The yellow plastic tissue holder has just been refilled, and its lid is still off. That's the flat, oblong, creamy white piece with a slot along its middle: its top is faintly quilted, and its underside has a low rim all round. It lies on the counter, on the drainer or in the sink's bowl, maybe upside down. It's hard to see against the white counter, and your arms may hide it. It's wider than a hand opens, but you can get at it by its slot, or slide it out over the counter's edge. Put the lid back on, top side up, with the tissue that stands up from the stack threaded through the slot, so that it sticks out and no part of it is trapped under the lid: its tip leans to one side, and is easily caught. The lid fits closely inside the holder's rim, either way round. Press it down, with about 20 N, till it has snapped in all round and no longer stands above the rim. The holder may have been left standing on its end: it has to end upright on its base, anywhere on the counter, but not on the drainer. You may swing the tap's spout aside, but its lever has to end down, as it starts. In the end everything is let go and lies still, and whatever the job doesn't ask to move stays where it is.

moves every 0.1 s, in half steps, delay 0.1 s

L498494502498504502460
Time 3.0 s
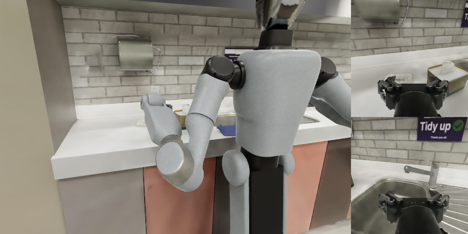C517 R643570565450532581585500553102e700573418 L479569520499529596600501501102e505571364

L498488504494508505460
L493476509489514511470e410440501
L491466513486518516489e384416506
L486464516482522520500
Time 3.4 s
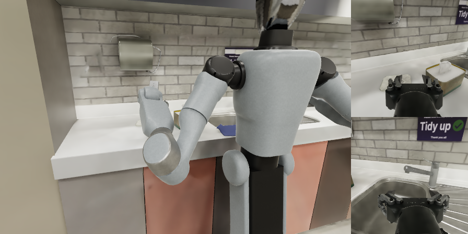C517 R643570565450532581585500553102e700573418 L480564522506536593599508490063e493562366

L488460515482524518500
L484462516482522518500e401400537
L484468518482522518500e409384536
L484490524482524518500
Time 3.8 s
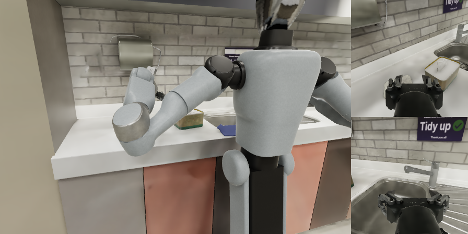C517 R643570565450532581585500553102e700573418 L479557525517550585594518470063e472544374

L481506528482524518500
L479524530480522518500
L479528532482522518500e451424566
L481532532482522518500e459430569
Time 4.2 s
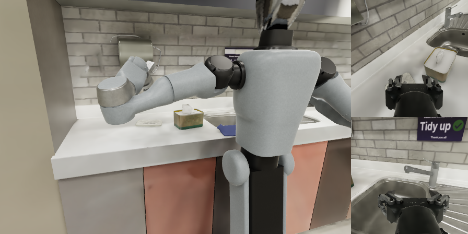C517 R643570565450532581585500553102e700573418 L477561531524563573583525451063e460528386

L479534532482522518500
L481532534482524518500
L479534534482522518500
L481536534482522518500
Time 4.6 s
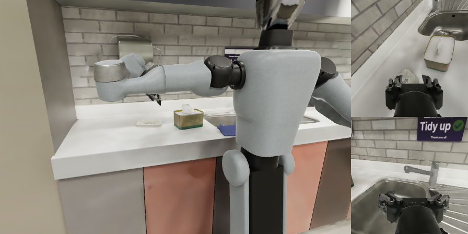C517 R643570565450532581585500553102e700573418 L475568538527576560569528433063e453516402

L481536532480522516500
L481534532480522516500
L479534534482522518500
L479536532482522518500
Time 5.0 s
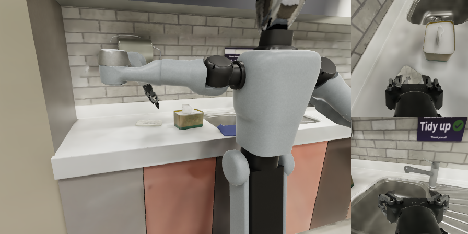C517 R643570565450532581585500553102e700573418 L473575545526586544551526418063e451507421

L479536532482522518500
L479534534482522518500
L481534532480522518500
L479534532480522518500
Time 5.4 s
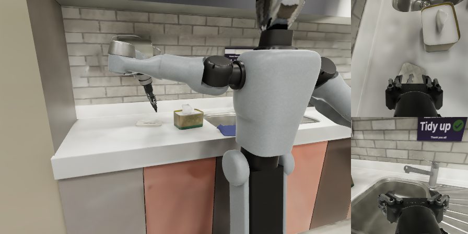C517 R643570565450532581585500553102e700573418 L471582551520594527532520407063e454500441

L479534534482522518500
L479532530482522518500e540470590
L481528526484518516500e541472580
L482518520489512513500
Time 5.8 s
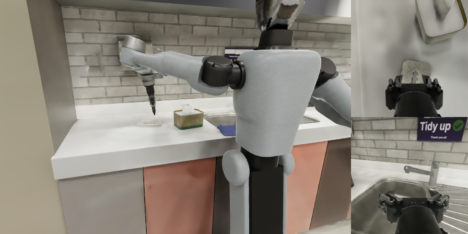C517 R643570565450532581585500553102e700573418 L469589557511599511513510401063e460496458

L484514518493510509500
L487516511491510509500
L489512511493508507500
L491510511495506507500e526484534
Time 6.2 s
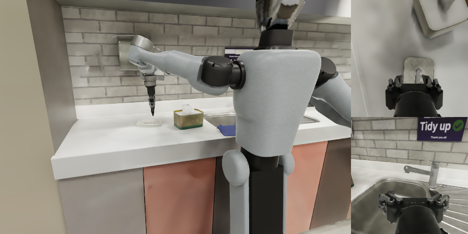C517 R643570565450532581585500553102e700573418 L467591560506600506506506400063e465494467

L491512509495504507500e527482531
L491508509495506507500
L491506511494508505500
L492508505494504505500
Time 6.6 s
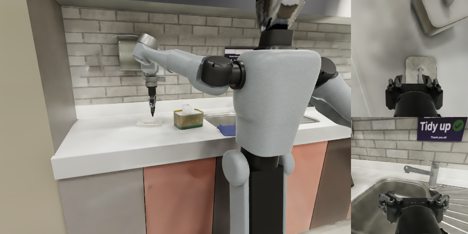C517 R643570565450532581585500553102e700573418 L466594562503600501500501400063e470492473

L494504503
L496500500e506490503
L496502498e504490502
hold
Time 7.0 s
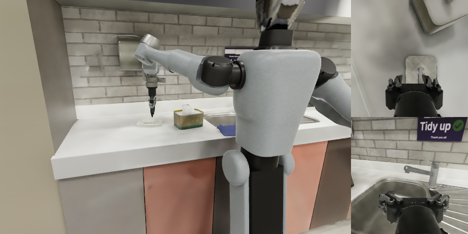C517 R643570565450532581585500553102e700573418 L466595562501600500500500400063e472492475

hold
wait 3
L500504498
L500510498
L500514498
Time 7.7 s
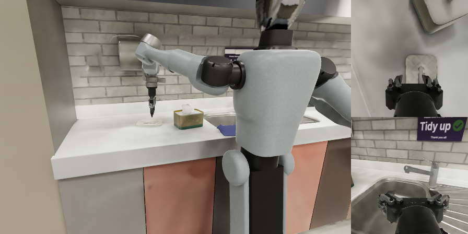C517 R643570565450532581585500553102e700573418 L465595562501600501500501400063e472492475

L500518496500498500500
L501516494e506490503
L501514494e508488503
L500512496
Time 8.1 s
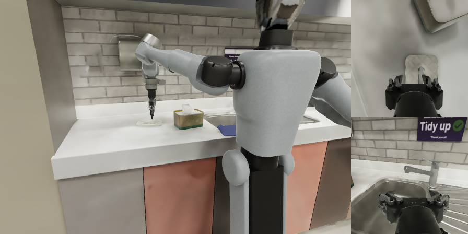C517 R643570565450532581585500553102e700573418 L465598561501600501501501400063e472492476

L502512498500498500500
L502514496
L503518494
L501516494
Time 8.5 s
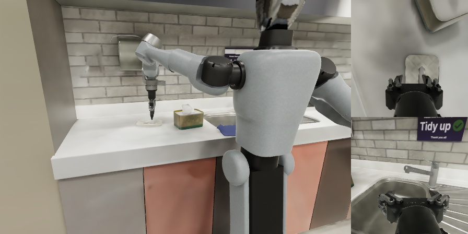C517 R643570565450532581585500553102e700573418 L465600561501600501502501400063e473491476

L502516496e509494507
L500516498e509494509
L498512496
L502512500
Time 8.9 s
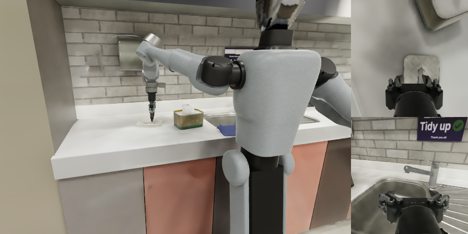C517 R643570565450532581585500553102e700573418 L465602561501600501502501400063e473491477

L502514500
L502514498
L502512498
L500512500
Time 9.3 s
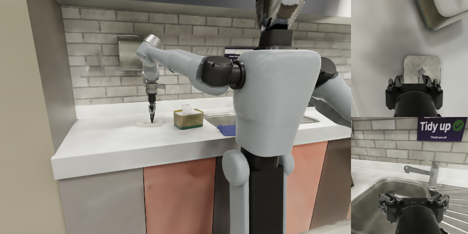C517 R643570565450532581585500553102e700573418 L465604561501600501502501400063e474492477

L500514498
L500512498
L500500500
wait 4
L500500498
L500500498500500500465
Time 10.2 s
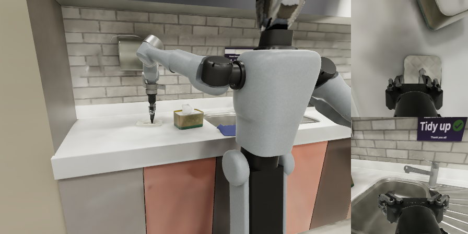C517 R643570565450532581585500553102e700573418 L465605561501600501502501400063e474492477

L500500500500500500465
L500500500500500500476
L500504500500500500483
L502504500500500500483
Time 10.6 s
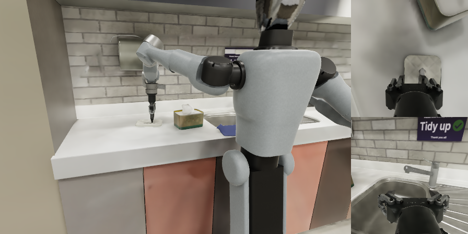C517 R643570565450532581585500553102e700573418 L465604561501600501502501400046e474492477

L502504500500500500483
L502504500
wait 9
L500504498500500500514
L500504498500500500510
L500500500500500500507
L500500500
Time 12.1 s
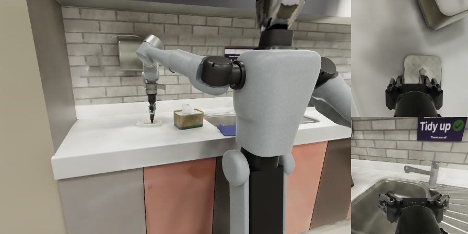C517 R643570565450532581585500553102e700573418 L465605561501600501502501400055e474492477

hold
hold
L500502500
L500504500
L500506500
L500500500
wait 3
L500500500500500500495
L500500500500500500495
L500500500500500500490
L500502502500500500490
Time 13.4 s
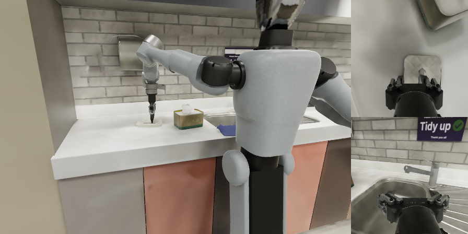C517 R643570565450532581585500553102e700573418 L465605561501600501502501400050e474492478

L500502502500500500490
L500502502500500500490
L500502500500500500495
L500502500500500500495
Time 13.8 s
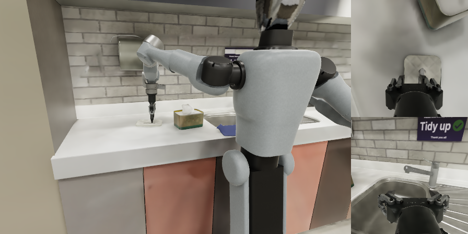C517 R643570565450532581585500553102e700573418 L465605561500600501502501400047e474492478

L500502500500500500495
L500502500500500500505
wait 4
L500494500
L500488500
L502466498
L504444496502496500500
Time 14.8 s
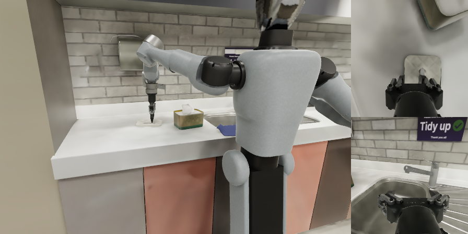C517 R643570565450532581585500553102e700573418 L465603561500600500502500400044e474491477

L507422491502494500505
L510412485500492500500
L500500500500500500505
L500500500500500500505
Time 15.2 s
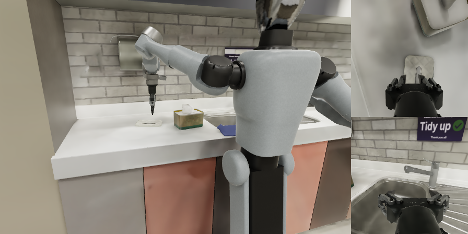C517 R643570565450532581585500553102e700573418 L466590561500600503505503400038e473485473

L501494486
L503472508504498500505
L502496502
L500500500500500500505
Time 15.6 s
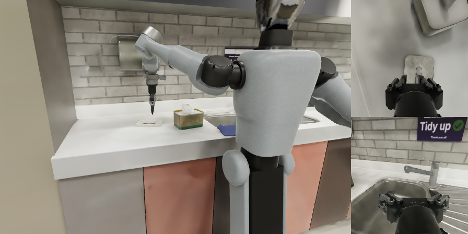C517 R643570565450532581585500553102e700573418 L466590559500600501507501400032e473485473

hold
hold
hold
hold
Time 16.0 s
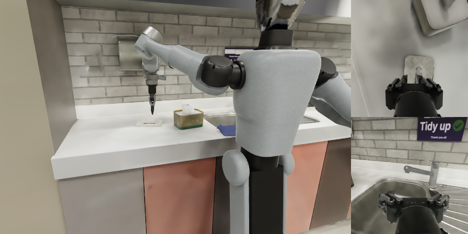C517 R643570565450532581585500553102e700573418 L466590559500600501507501400029e473485472

L503506486500502500531
L503516470500504500531
L503528449500504498521
L506530445500504498505
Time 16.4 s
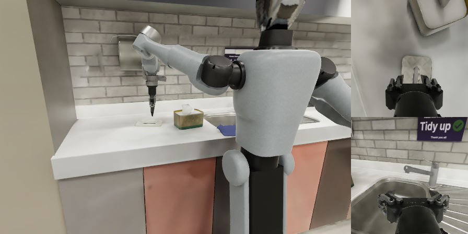C517 R643570565450532581585500553102e700573418 L466592555500600501505501400057e471484470

L508522459e489488475
L509518469500504500500e496488484
L505518471500506500500
L503520472
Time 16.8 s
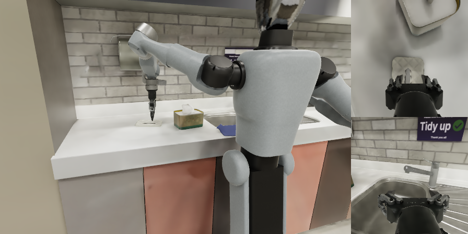C517 R643570565450532581585500553102e700573418 L467598547501600501502501400059e468483464

L502514482
L501512492
L498514498
L498516498
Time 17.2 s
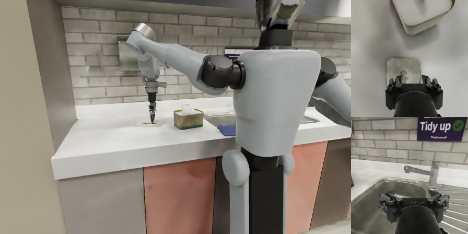C517 R643570565450532581585500553102e700573418 L468600545502600501501501400059e466483462

L498514496
L498512498
L498514498
L498514498
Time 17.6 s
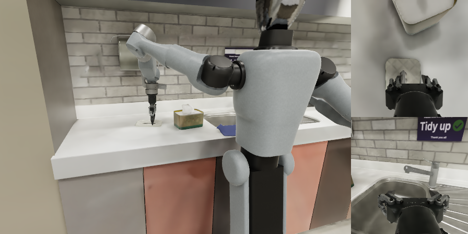C517 R643570565450532581585500553102e700573418 L468603545502600501501501400059e466484463

L496510498500500500495
L496506500500500500495
L496502500500500500490
L498500500500500500491
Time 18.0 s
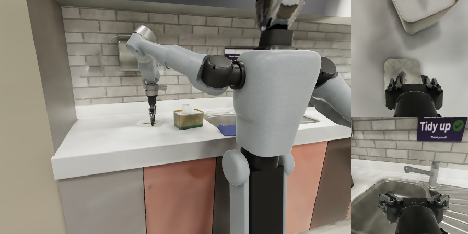C517 R643570565450532581585500553102e700573418 L468604544502600501501501400054e466485463

L498500500500500502494
hold
hold
hold
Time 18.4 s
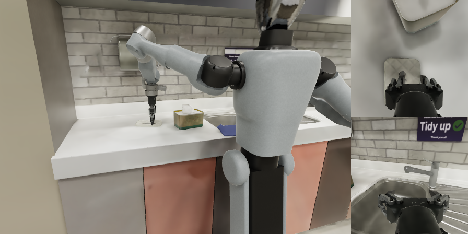C517 R643570565450532581585500553102e700573418 L468604544501600501501501400048e466485462

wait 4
L501500492500502500500
L502502484500504500500
L505506467500508498500
L505506455498512498500
L510506439498514498500
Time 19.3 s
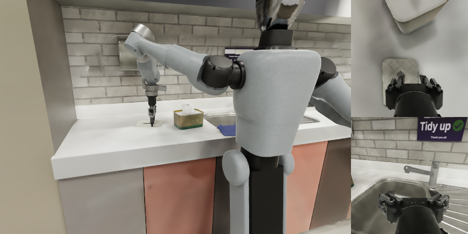C517 R643570565450532581585500553102e700573418 L468604540501600502496502400048e464484458

L513506430498516498500
L514508424498518498500
L516506422496518498500
L516508420496518498500
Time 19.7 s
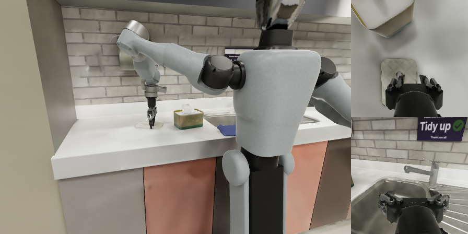C517 R643570565450532581585500553102e700573418 L469604529500600502486502401048e460483448

L516508420496518498500
L516506420496518498500
L516506420496520498500
L516508422498520496500
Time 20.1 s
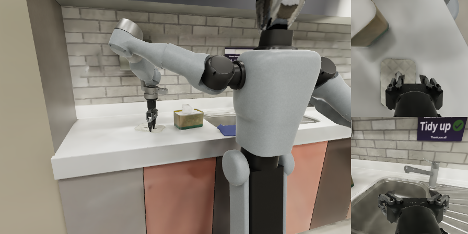C517 R643570565450532581585500553102e700573418 L470603513500600502471502404048e456486432

L516510422498518496500
L516506420496518498500
L518506418496518498500
L518506422496518496500
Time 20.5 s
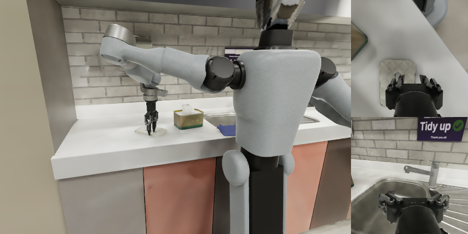C517 R643570565450532581585500553102e700573418 L471603499500600502459501409048e453498415

L520502425498520496500
L519504428498520498500e511658410
L528510441501520494500e521558427
L511508451504512496500e520520438
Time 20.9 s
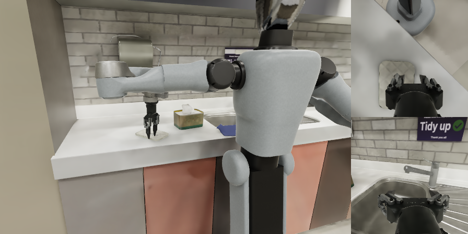C517 R643570565450532581585500553102e700573418 L473602487499600497448497415048e453515402

L510504441508512495500e529532411
L510502425507516493500e535532392
L502498405505512493500e543566371
L499498416505506493500e539600377
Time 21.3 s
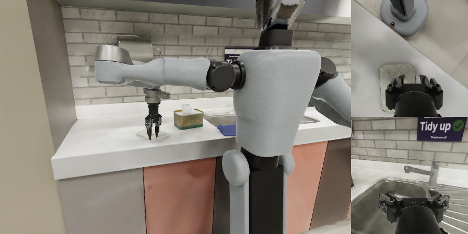C517 R643570565450532581585500553102e700573418 L474603483498600498440497420048e454506399

L506502427505504491500e538620383
L516510438503506492500e534626402
L519514452503508492500e528618421
L523514465503508494500e524602441
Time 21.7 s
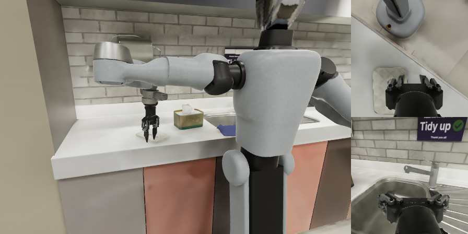C517 R643570565450532581585500553102e700573418 L473602474499600498439498421048e458509388

L522512476503508494500e519578456
L521512488502508496500e512548477
L511506491
L503502490500506500500
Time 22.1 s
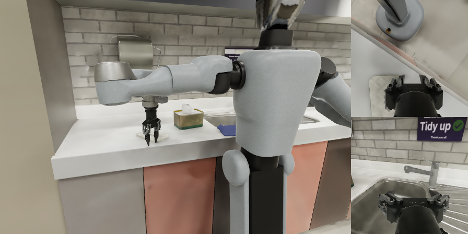C517 R643570565450532581585500553102e700573418 L476604470501600500436500423048e461518381

L501504488
L501504494
L502504498
L502504498
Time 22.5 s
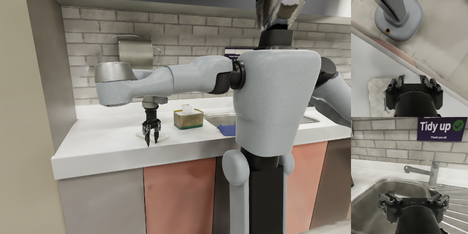C517 R643570565450532581585500553102e700573418 L476604469501600500435501424048e461518380

L502504498
L500500500
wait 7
Le498470502
Le497440506
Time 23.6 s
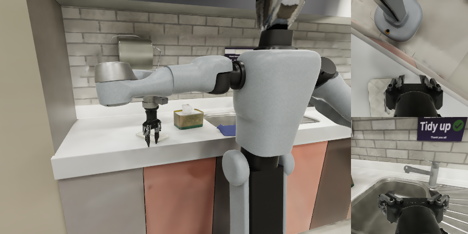C517 R643570565450532581585500553102e700573418 L476605469501600500434501425048e461516380

Le497430510
Le499426514
L501498510e500424518
L503498512e503420524
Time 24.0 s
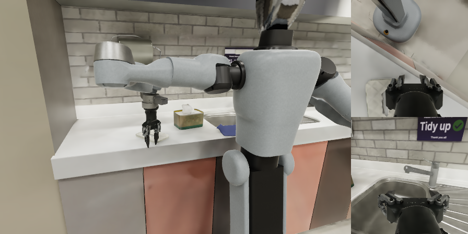C517 R643570565450532581585500553102e700573418 L475605467501600498434499425048e461505382

L506498515e505412530
L506498515e506404538
L506498515e506410538
L505498514
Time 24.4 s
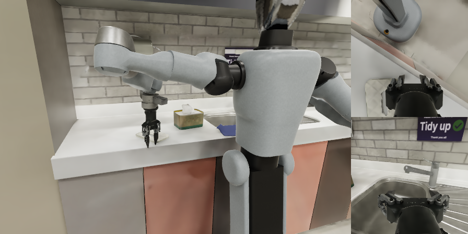C517 R643570565450532581585500553102e700573418 L475605467501600499435500424048e461496384

L505498514
L507498511e505448526
L505500508e506450521
hold
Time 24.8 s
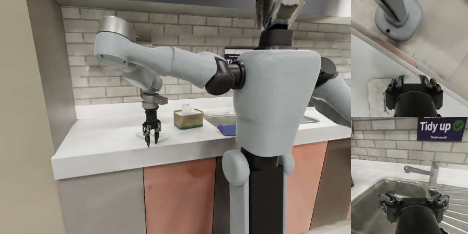C517 R643570565450532581585500553102e700573418 L475605468501600499435500424048e462491386

L504500504
L502500504
hold
hold
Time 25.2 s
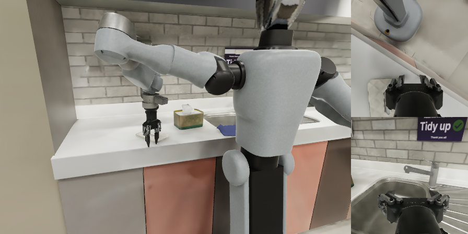C517 R643570565450532581585500553102e700573418 L476605469501600499434500425048e462489387

hold
hold
L500492500500500500512
L500484498500500500512
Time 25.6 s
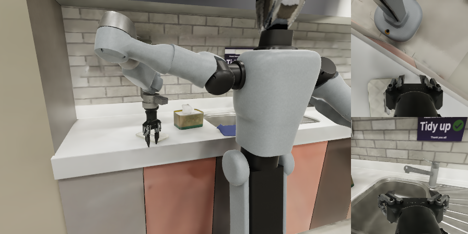C517 R643570565450532581585500553102e700573418 L476604469501600500434500425050e462488388

L500474504500500500509
L501468510
L495478531502498500500
L491488545
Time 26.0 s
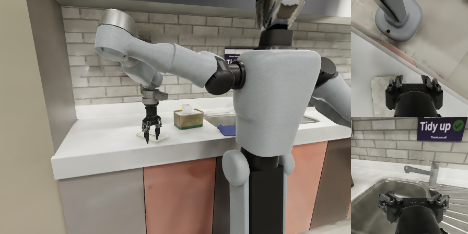C517 R643570565450532581585500553102e700573418 L475600470501600499435500424059e462488388

L490496553500496500500
L489496549500494500500
L494498535e487520526
L495498527e490510521
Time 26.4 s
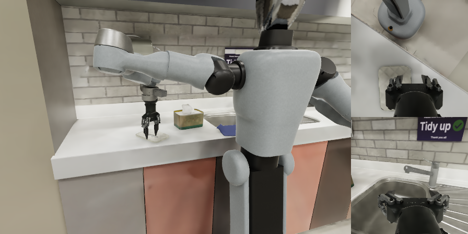C517 R643570565450532581585500553102e700573418 L473598480501600500437500422059e457498394

L495498525500498500500
L497498524
L498500520502498498500
L498500516
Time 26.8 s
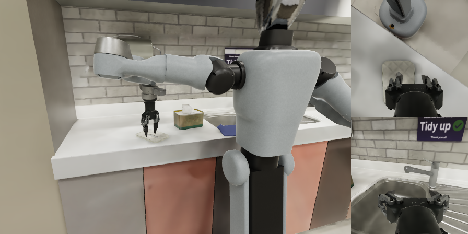C517 R643570565450532581585500553102e700573418 L472598485501600500438501422059e455503397

L499500508
L501500510500498500500
L499500512e495506515
L499500514e495508515
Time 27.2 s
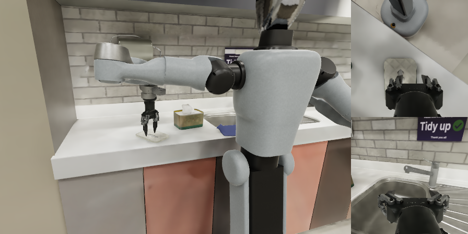C517 R643570565450532581585500553102e700573418 L472598487501600501438501421059e454506399

L497498510
L501500506
hold
hold
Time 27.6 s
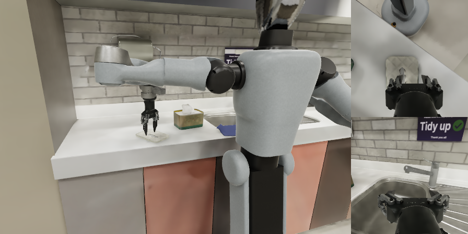C517 R643570565450532581585500553102e700573418 L471598489500600501439501421059e453507400

hold
L504506500
L504512502498500498500
L504514502
L502514504
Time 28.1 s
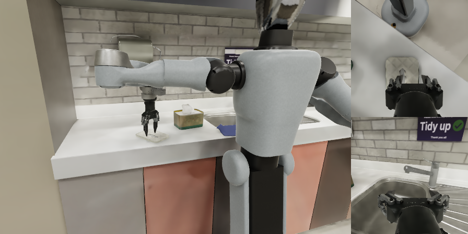C517 R643570565450532581585500553102e700573418 L472600489502600500439501421059e453510401

L500510502
L502512500
L500514500
L502516500
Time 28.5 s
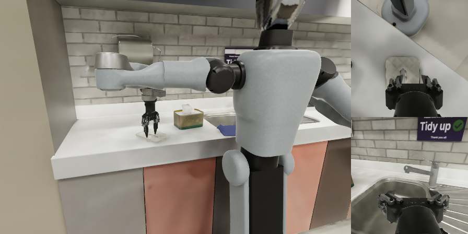C517 R643570565450532581585500553102e700573418 L472601489501600500439501421059e453512402

L502514500
L500516498
L500512498
L500512498
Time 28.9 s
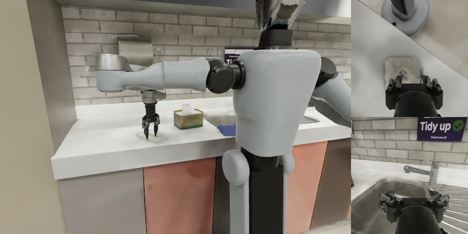C517 R643570565450532581585500553102e700573418 L472604489501600500439501421059e453513402

L500512500
L502512498
L500512498
L500500500
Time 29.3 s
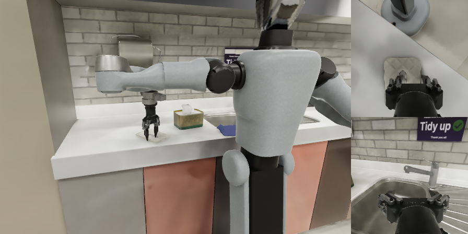C517 R643570565450532581585500553102e700573418 L472605490501600500439501421060e453514402

L500500500
hold
hold
L500500500500500500495
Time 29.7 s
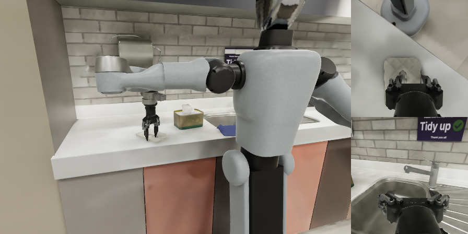C517 R643570565450532581585500553102e700573418 L472605489501600500439500421060e453514402

L500498500500500500495
L500500500500500500490
L500500500500500500490
L500500500500500500492
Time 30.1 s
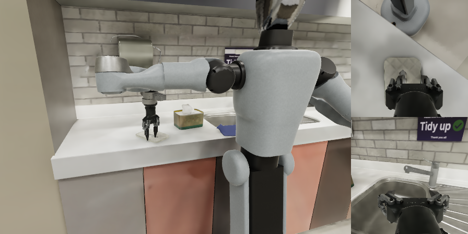C517 R643570565450532581585500553102e700573418 L472605490501600500439501421050e453514402

hold
hold
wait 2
L502500496
L503500492
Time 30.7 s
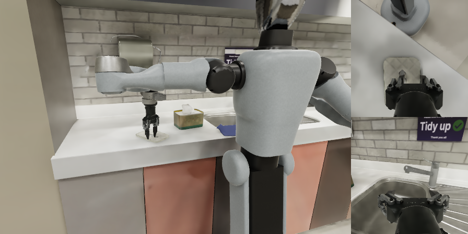C517 R643570565450532581585500553102e700573418 L472605490501600500439501421047e453512402

L504502481
L507502475500502500500
L509502469
L509502467498504500500
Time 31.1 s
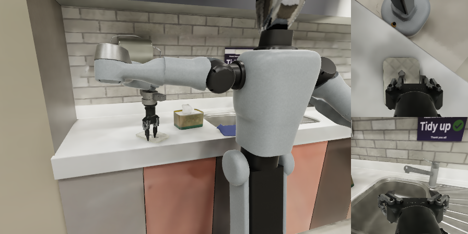C517 R643570565450532581585500553102e700573418 L473605487501600502439502421047e454502400

L510502465e515430494
L510502465e517436494
L510504463496504500500
L510504465
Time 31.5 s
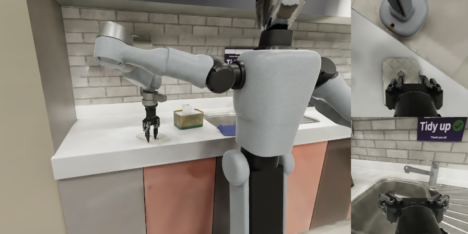C517 R643570565450532581585500553102e700573418 L474605481501600502437502422047e457490398

L510504463
L512504463498504498500
L512506463
L512506461
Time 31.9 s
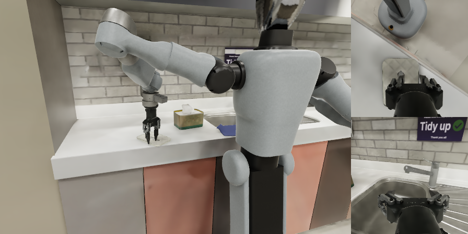C517 R643570565450532581585500553102e700573418 L475604476501600502436503423047e461483395

L512506459496504500500
L514506458496504500500
L514506458
L514506458496504498500
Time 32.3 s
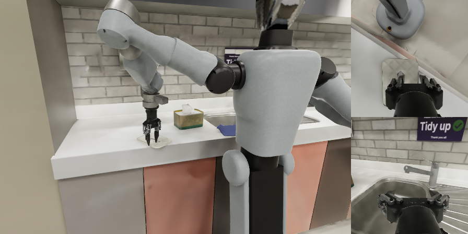C517 R643570565450532581585500553102e700573418 L476604471500600503435502424047e464477393

L514506460496504498500
L514506462
L513506468
L513506472
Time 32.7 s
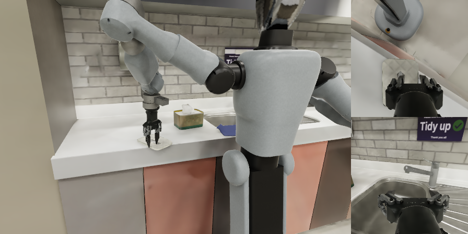C517 R643570565450532581585500553102e700573418 L477604466500600503434502425047e468473391

L513506472
L513506472496504498500
L511506475
L512506477
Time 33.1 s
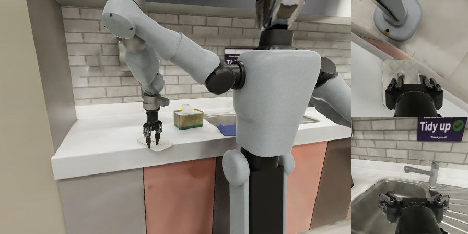C517 R643570565450532581585500553102e700573418 L477604464500600502433502425047e469471389

L512506477
L510506481
L508506485
L503502494
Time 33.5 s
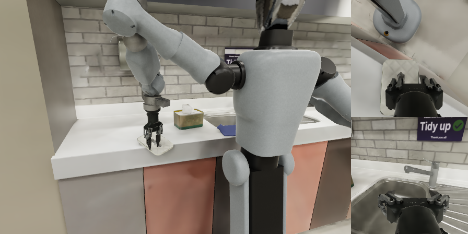C517 R643570565450532581585500553102e700573418 L479605461501600501433501425047e470470389

hold
hold
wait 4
L502500498
L502500496
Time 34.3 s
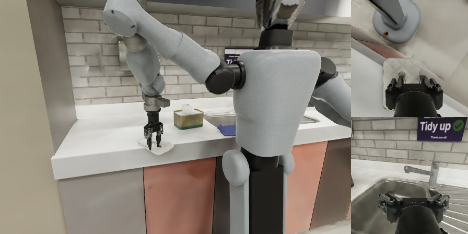C517 R643570565450532581585500553102e700573418 L479605460501600500433501426047e470470389

L502500496500500500511
L500500498500500500511
L500500502500502500508
L500498504
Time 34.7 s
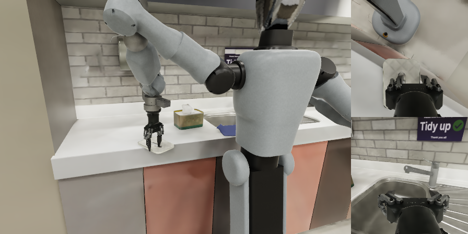C517 R643570565450532581585500553102e700573418 L479605459501600500433500426057e470470389

L501498506500504500500
L501500506
L500500504
hold
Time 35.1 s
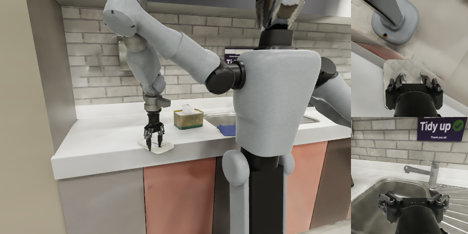C517 R643570565450532581585500553102e700573418 L480605460501600499431500427057e470470389

L498498504
L498500504
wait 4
L498500500
L496500502500496500500
L498502502
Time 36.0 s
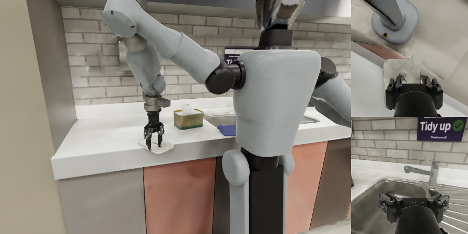C517 R643570565450532581585500553102e700573418 L479605460501600499431500427057e470471389

L500506500500496500500
L500506500
L500506498
L500504498500500498491
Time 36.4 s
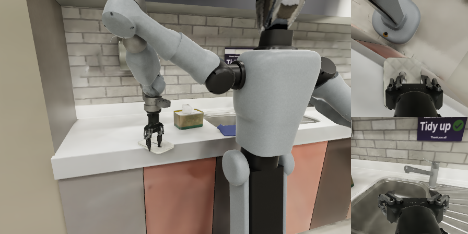C517 R643570565450532581585500553102e700573418 L479606461501600500433500426057e469471390

L500504498500500498491
L500502498500500500482
L502500498500500500482
L502500498500500500482
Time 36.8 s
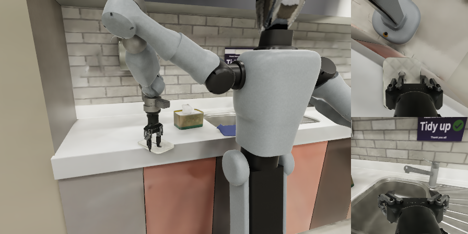C517 R643570565450532581585500553102e700573418 L479607460501600500433501426047e469471390

L502500498500500500491
L502500498500500500491
L502500500500500500491
hold
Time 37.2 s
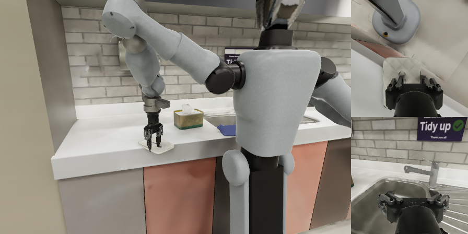C517 R643570565450532581585500553102e700573418 L479607460501600500433501426047e469471390

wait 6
L500496500
L500490498
L497482510500496500490
L497478524500494500490
L492482535500492500490
L489488533502492502490
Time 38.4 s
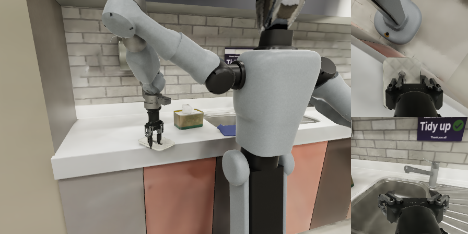C517 R643570565450532581585500553102e700573418 L479603463502600499436500423047e468472390

L489492531502492502490
L494494523500494500490
L494496517
L494494515502496502490
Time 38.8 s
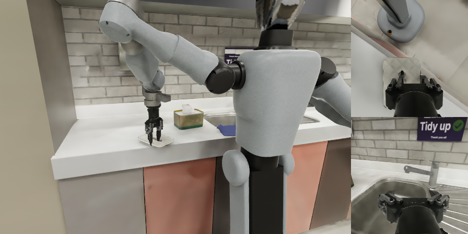C517 R643570565450532581585500553102e700573418 L479602468502600499438501421047e466475392

L494494515
L494494517500496500490
L494496517
L494496517500496500490
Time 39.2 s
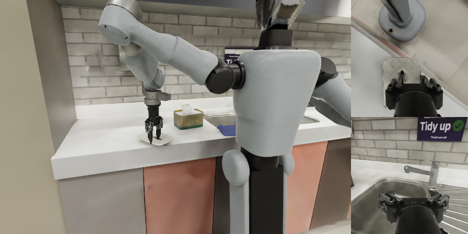C517 R643570565450532581585500553102e700573418 L478601470502600499440501420047e465476393

L495496509
L494498505
L496498502
L496498502
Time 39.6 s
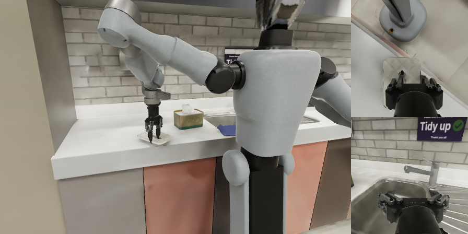C517 R643570565450532581585500553102e700573418 L478601471502600499441501419047e464477394

L496500502
L494498503
L496498502
hold
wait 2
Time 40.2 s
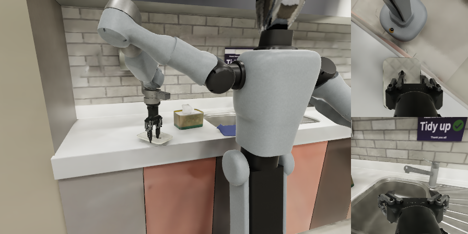C517 R643570565450532581585500553102e700573418 L478601472502600499441501419047e464477394

L501496506502496500490
L501494510504492502490
L502484522506486501490
L507478531508482501490
L508472541512480501490
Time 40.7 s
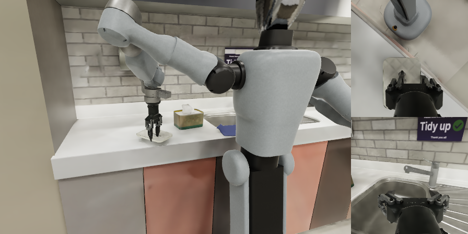C517 R643570565450532581585500553102e700573418 L478598475501600503448503414047e464477394

L511470545512476501490
L511466547512474501490
L513468549514476501490
L513466551512474501490
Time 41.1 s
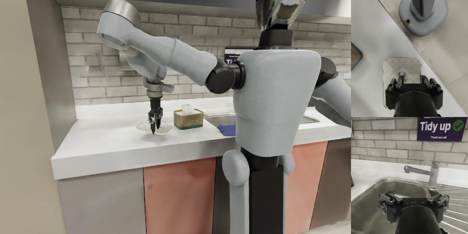C517 R643570565450532581585500553102e700573418 L479591486498599513468511406047e462481395

L518462554508474499490
L523460562506472497490
L523456568506470495490
L526454572506470495490e496466573
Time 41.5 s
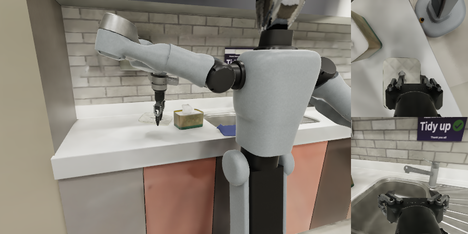C517 R643570565450532581585500553102e700573418 L483583498497599516489516402047e458484403

L524450576504468496490e517416581
L519456568500472498490
L521462562500474496490
L515472547502480498490
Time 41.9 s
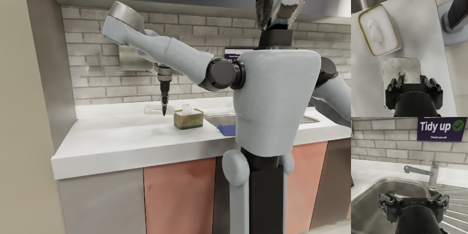C517 R643570565450532581585500553102e700573418 L489574511497599516511516402047e461474418

L525476546500482498490e534442557
L541476546494480497490e546430574
L526476541494484501490
L534484537494484497490
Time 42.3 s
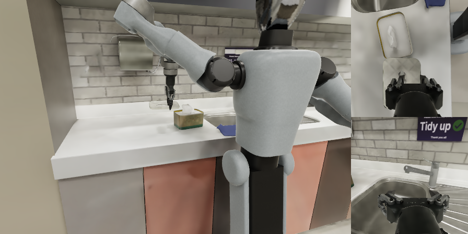C517 R643570565450532581585500553102e700573418 L496569520497599513524513404047e469462431

L548488535491482495490e553450567
L546486535492486497490e565442566
L516490522496492502490
L514496517496492500490
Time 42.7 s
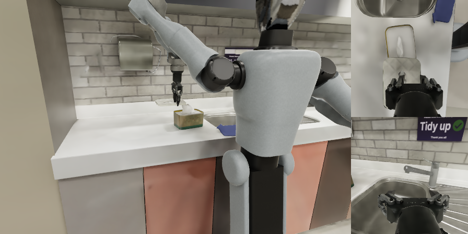C517 R643570565450532581585500553102e700573418 L504567525498600507533507406047e478454443

L524496516496492498490e546470531
L524492518496494498490e555462530
L512492515496494500490
L509496511498494498490
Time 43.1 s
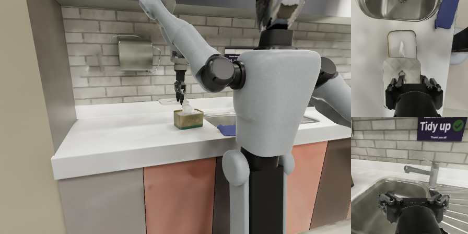C517 R643570565450532581585500553102e700573418 L509566528500600504538503408047e486449448

L509498507e540476514
L509496507498496500490e554466514
L503494510
L505498510498496500490
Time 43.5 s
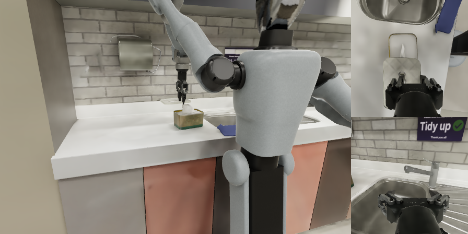C517 R643570565450532581585500553102e700573418 L512565529500600502540502409047e493445451

L509498507e544480516
L504498504e541480510
L492496503
L494500501
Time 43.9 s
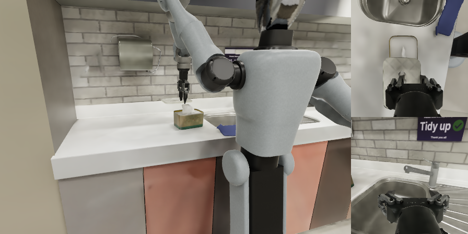C517 R643570565450532581585500553102e700573418 L513565530501600501541501409047e498443453

hold
hold
L517500508
L536502514
L554504520e558486532
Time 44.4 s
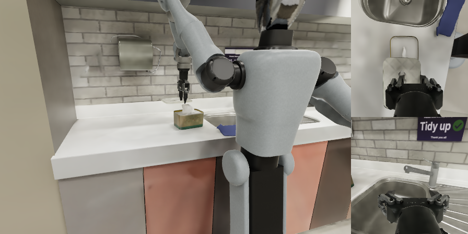C517 R643570565450532581585500553102e700573418 L516565532501600501542501409047e501442455

L565506523e570484537
L536504516
L532508513
L544510517
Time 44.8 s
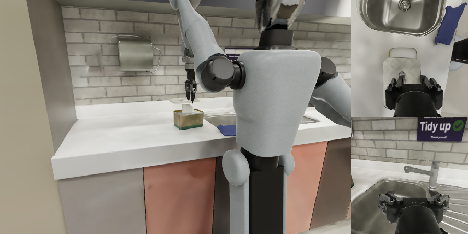C517 R643570565450532581585500553102e700573418 L525566535501600501542501409047e510441460

L540516514e535502528
L519520510e526502521
L502524504
L500524500
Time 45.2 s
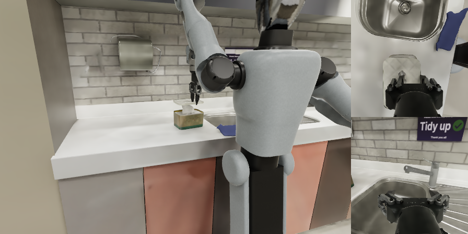C517 R643570565450532581585500553102e700573418 L531569538501600502541501409047e513442464

L498520500
L498520500
L500520502
L502520502
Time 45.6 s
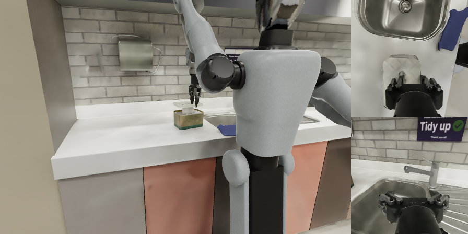C517 R643570565450532581585500553102e700573418 L531573538500600502541501409047e513443466

L502520502
L502522502
L504514500
L504512500
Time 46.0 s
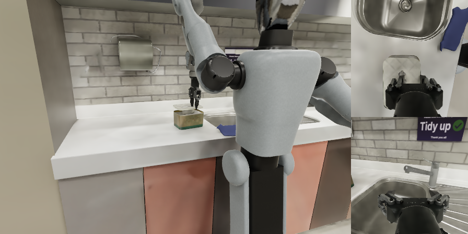C517 R643570565450532581585500553102e700573418 L531577539500600501542501409046e513445468

L502514500
L504518498
L504512498
L504512498
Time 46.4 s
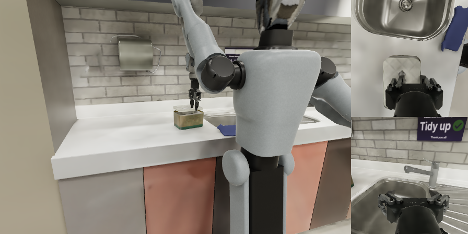C517 R643570565450532581585500553102e700573418 L531579539500600502542501409046e512446470

L504516498
L504512498
L504506496
L504502496
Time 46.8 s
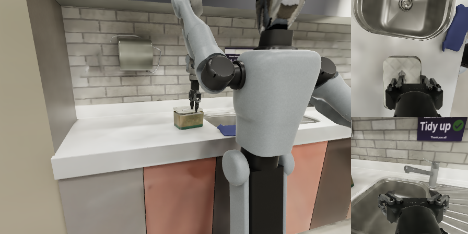C517 R643570565450532581585500553102e700573418 L531581539500600502542501409046e512446471

L504502498
L504502498
L504502498
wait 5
L500492498
L500486498
L500472498
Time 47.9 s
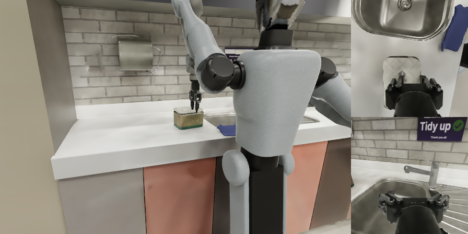C517 R643570565450532581585500553102e700573418 L532580539501600501542501409046e513446470

L498462498
L494452497
L489446495
L463456488
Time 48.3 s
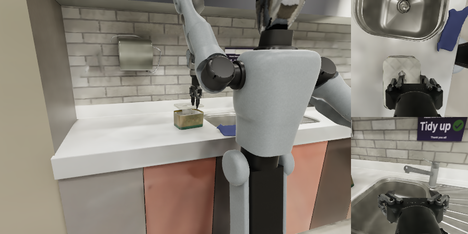C517 R643570565450532581585500553102e700573418 L532571537501600501541500409046e513443465

L440470480
L454488483
L458496480
L441498474
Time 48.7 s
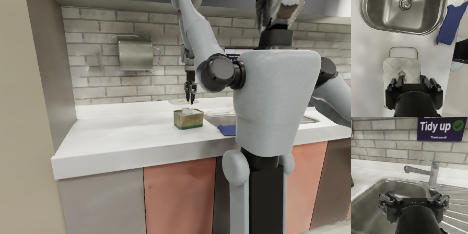C517 R643570565450532581585500553102e700573418 L523568534501600501541501409046e509440459

L439498476e483494474
L452500479e490496481
L454500481
L458502482
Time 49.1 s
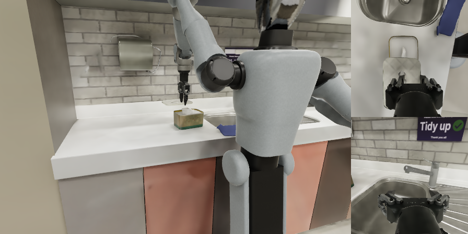C517 R643570565450532581585500553102e700573418 L512568530501600501541501409046e506440454

L466502485
L472500487
L483500492
L485500494
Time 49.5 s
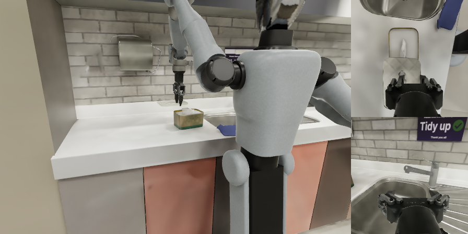C517 R643570565450532581585500553102e700573418 L507568527501600501541501409046e503440452

L483500494
L481498494
L483498494
L483500494
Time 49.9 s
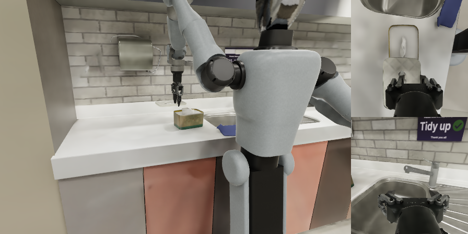C517 R643570565450532581585500553102e700573418 L504568526501600501541501409046e502440451

L483500492
L489500495
L494498499
L496498498
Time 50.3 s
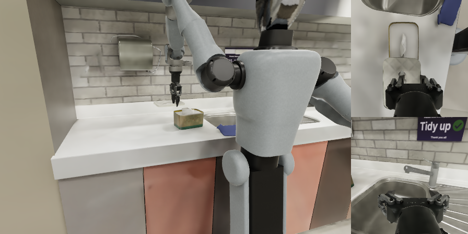C517 R643570565450532581585500553102e700573418 L503568526501600501541501409046e502440451

L496498498
L496498500
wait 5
L527504509
L554508520
L571510527
L567510527500500500490
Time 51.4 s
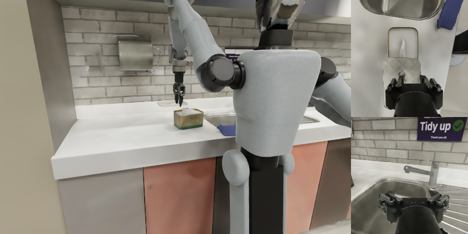C517 R643570565450532581585500553102e700573418 L509569528501600501542501409046e504440453

L557508524
L559510524
L565510525
L557508522
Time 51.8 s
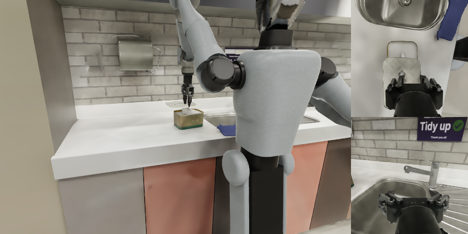C517 R643570565450532581585500553102e700573418 L523571533501600501542501409046e510441460

L540516520
L532524517
L521516508
L510512503
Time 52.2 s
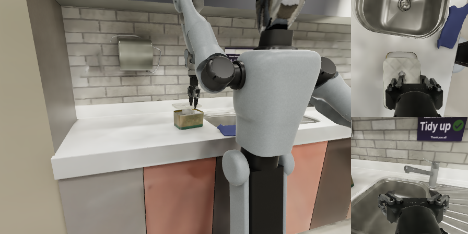C517 R643570565450532581585500553102e700573418 L530575536501600501542501409046e513443465

L504514504
L504518502
L502516502
L502512504
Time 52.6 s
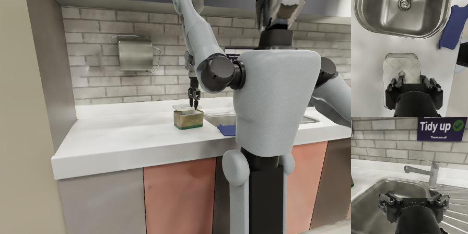C517 R643570565450532581585500553102e700573418 L530577537500600501542501409046e513444467

L503510506
L501508508
L501506508
L501506508
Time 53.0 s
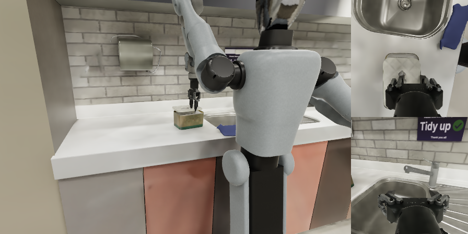C517 R643570565450532581585500553102e700573418 L530579538501600501542501409046e513445468

L503508508
L507510505
L509510505
L510508503
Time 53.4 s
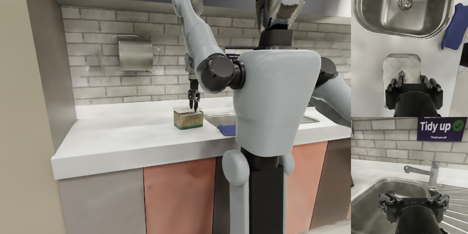C517 R643570565450532581585500553102e700573418 L530580539500600501542501409046e513446470

L512506503
L510504501
L506502501
L504502502
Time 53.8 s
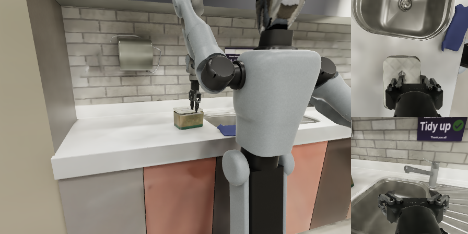C517 R643570565450532581585500553102e700573418 L531581539501600501542501409046e513446471

L504502500
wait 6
L502500502
L504502502500498500490
L504502504
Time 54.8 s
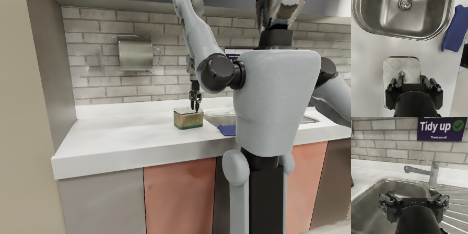C517 R643570565450532581585500553102e700573418 L532581539501600501542501409046e514446471

L502500504
L500498502500500500514
L500498502500500500506
hold
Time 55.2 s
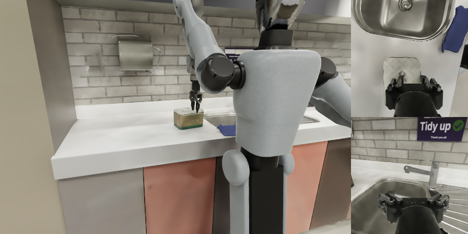C517 R643570565450532581585500553102e700573418 L532581539501600501543501410051e514446471

hold
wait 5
L500498500
L500496500
L500480500
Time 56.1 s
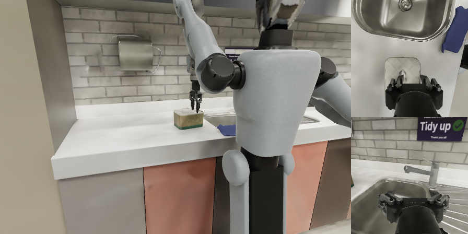C517 R643570565450532581585500553102e700573418 L533581539501600501543501410052e514446471

L500464500
L485446512500500500530
L474436517500500500530
L468456521502500500521
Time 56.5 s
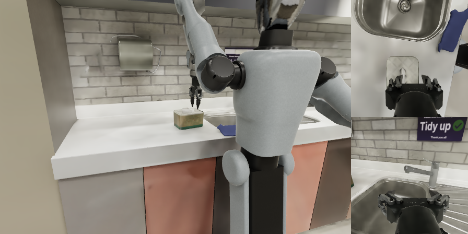C517 R643570565450532581585500553102e700573418 L531573539501600499542499409068e515444468

L472482517502500500505
L477498510
L483498508
L485498506
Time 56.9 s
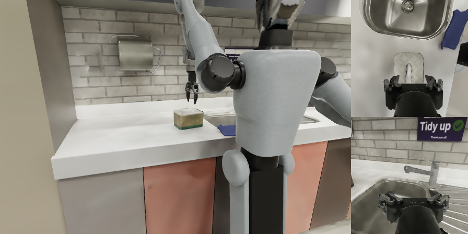C517 R643570565450532581585500553102e700573418 L527569542501600500542500409081e514443467

L485498506
L483498506
L485498508
L490500505
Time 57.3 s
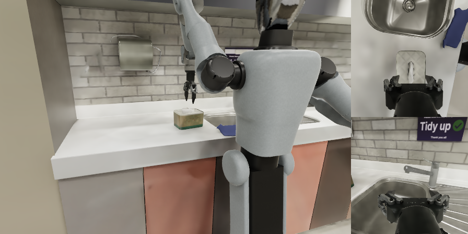C517 R643570565450532581585500553102e700573418 L524568544501600500542500409081e513444467

L496502500e488504499
L496502498e488504497
hold
hold
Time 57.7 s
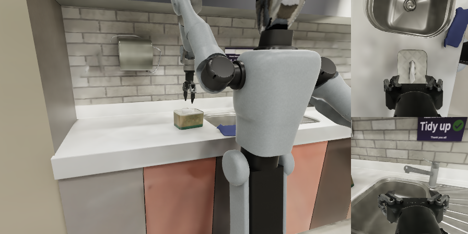C517 R643570565450532581585500553102e700573418 L523568544501600501542500409081e512444467

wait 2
L498506498
L498512498
L496516496
L496518496
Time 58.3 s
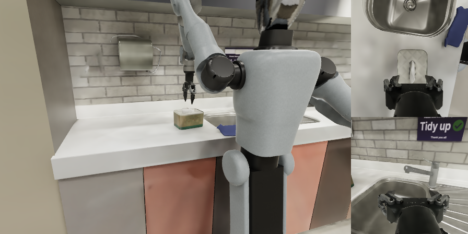C517 R643570565450532581585500553102e700573418 L523570544501600501542500409081e511445468

L498520496
L496520496
L495520494
L495520494
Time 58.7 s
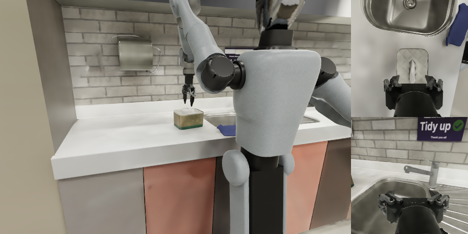C517 R643570565450532581585500553102e700573418 L522574544500600501542501409081e510446469

L497520494
L496520496
L496520496
L495520494
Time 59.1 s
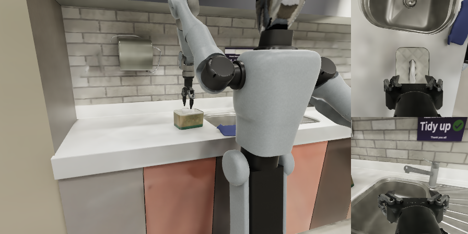C517 R643570565450532581585500553102e700573418 L521578543500600501542501409081e509448470

L497518494
L498518496
L498516496
L500516496
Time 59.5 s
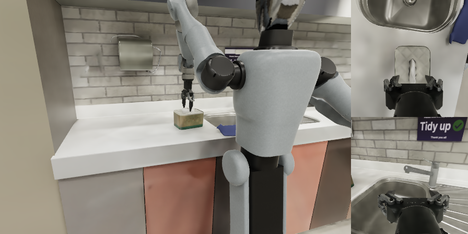C517 R643570565450532581585500553102e700573418 L520581543500600501542500409081e508449471

L499514494
L499512492
L499512490
L499516488
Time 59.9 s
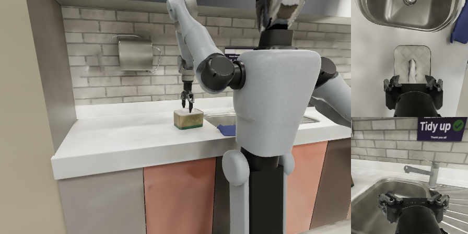C517 R643570565450532581585500553102e700573418 L520583542501600501542501409082e507449472

L499514488
L499518486
L500520484
L500524482
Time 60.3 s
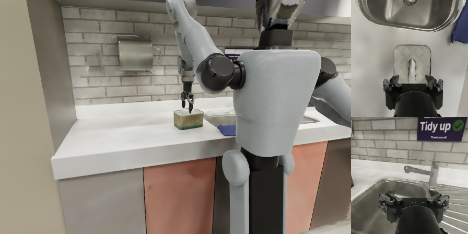C517 R643570565450532581585500553102e700573418 L520583542501600503543502410084e507449471

L500500500500500500500
L500500500
L500504496
L500502496
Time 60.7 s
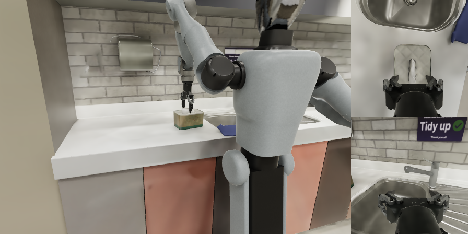C517 R643570565450532581585500553102e700573418 L520583542501600503543502410083e507448470

L500500496
L500500496
hold
L498476498
L498450498
L498420504
L497406506
L495410509
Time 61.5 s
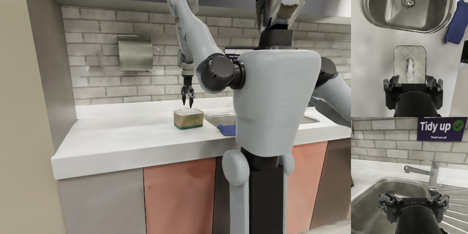C517 R643570565450532581585500553102e700573418 L521569541502600501542500409082e509444466

L495420509
L497454506
L497484506
hold
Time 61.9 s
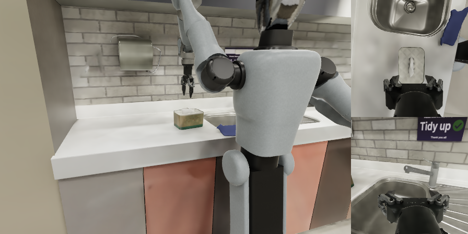C517 R643570565450532581585500553102e700573418 L520559542501600502542501409082e511441461

hold
hold
hold
hold
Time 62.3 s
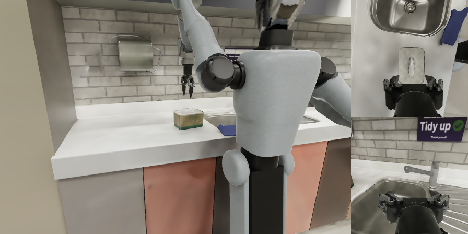C517 R643570565450532581585500553102e700573418 L520559542501600502542501409082e511441461

hold
hold
hold
hold
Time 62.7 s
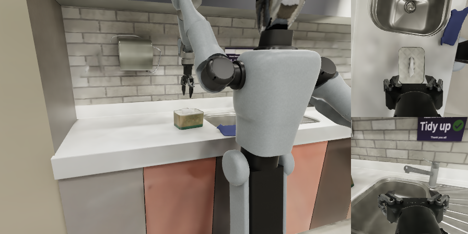C517 R643570565450532581585500553102e700573418 L520559542501600502542502409082e511441461

hold
hold
hold
hold
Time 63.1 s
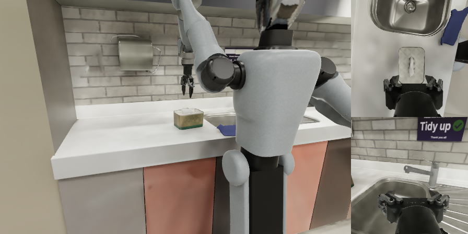C517 R643570565450532581585500553102e700573418 L520559542501600502542502409082e511441461

done
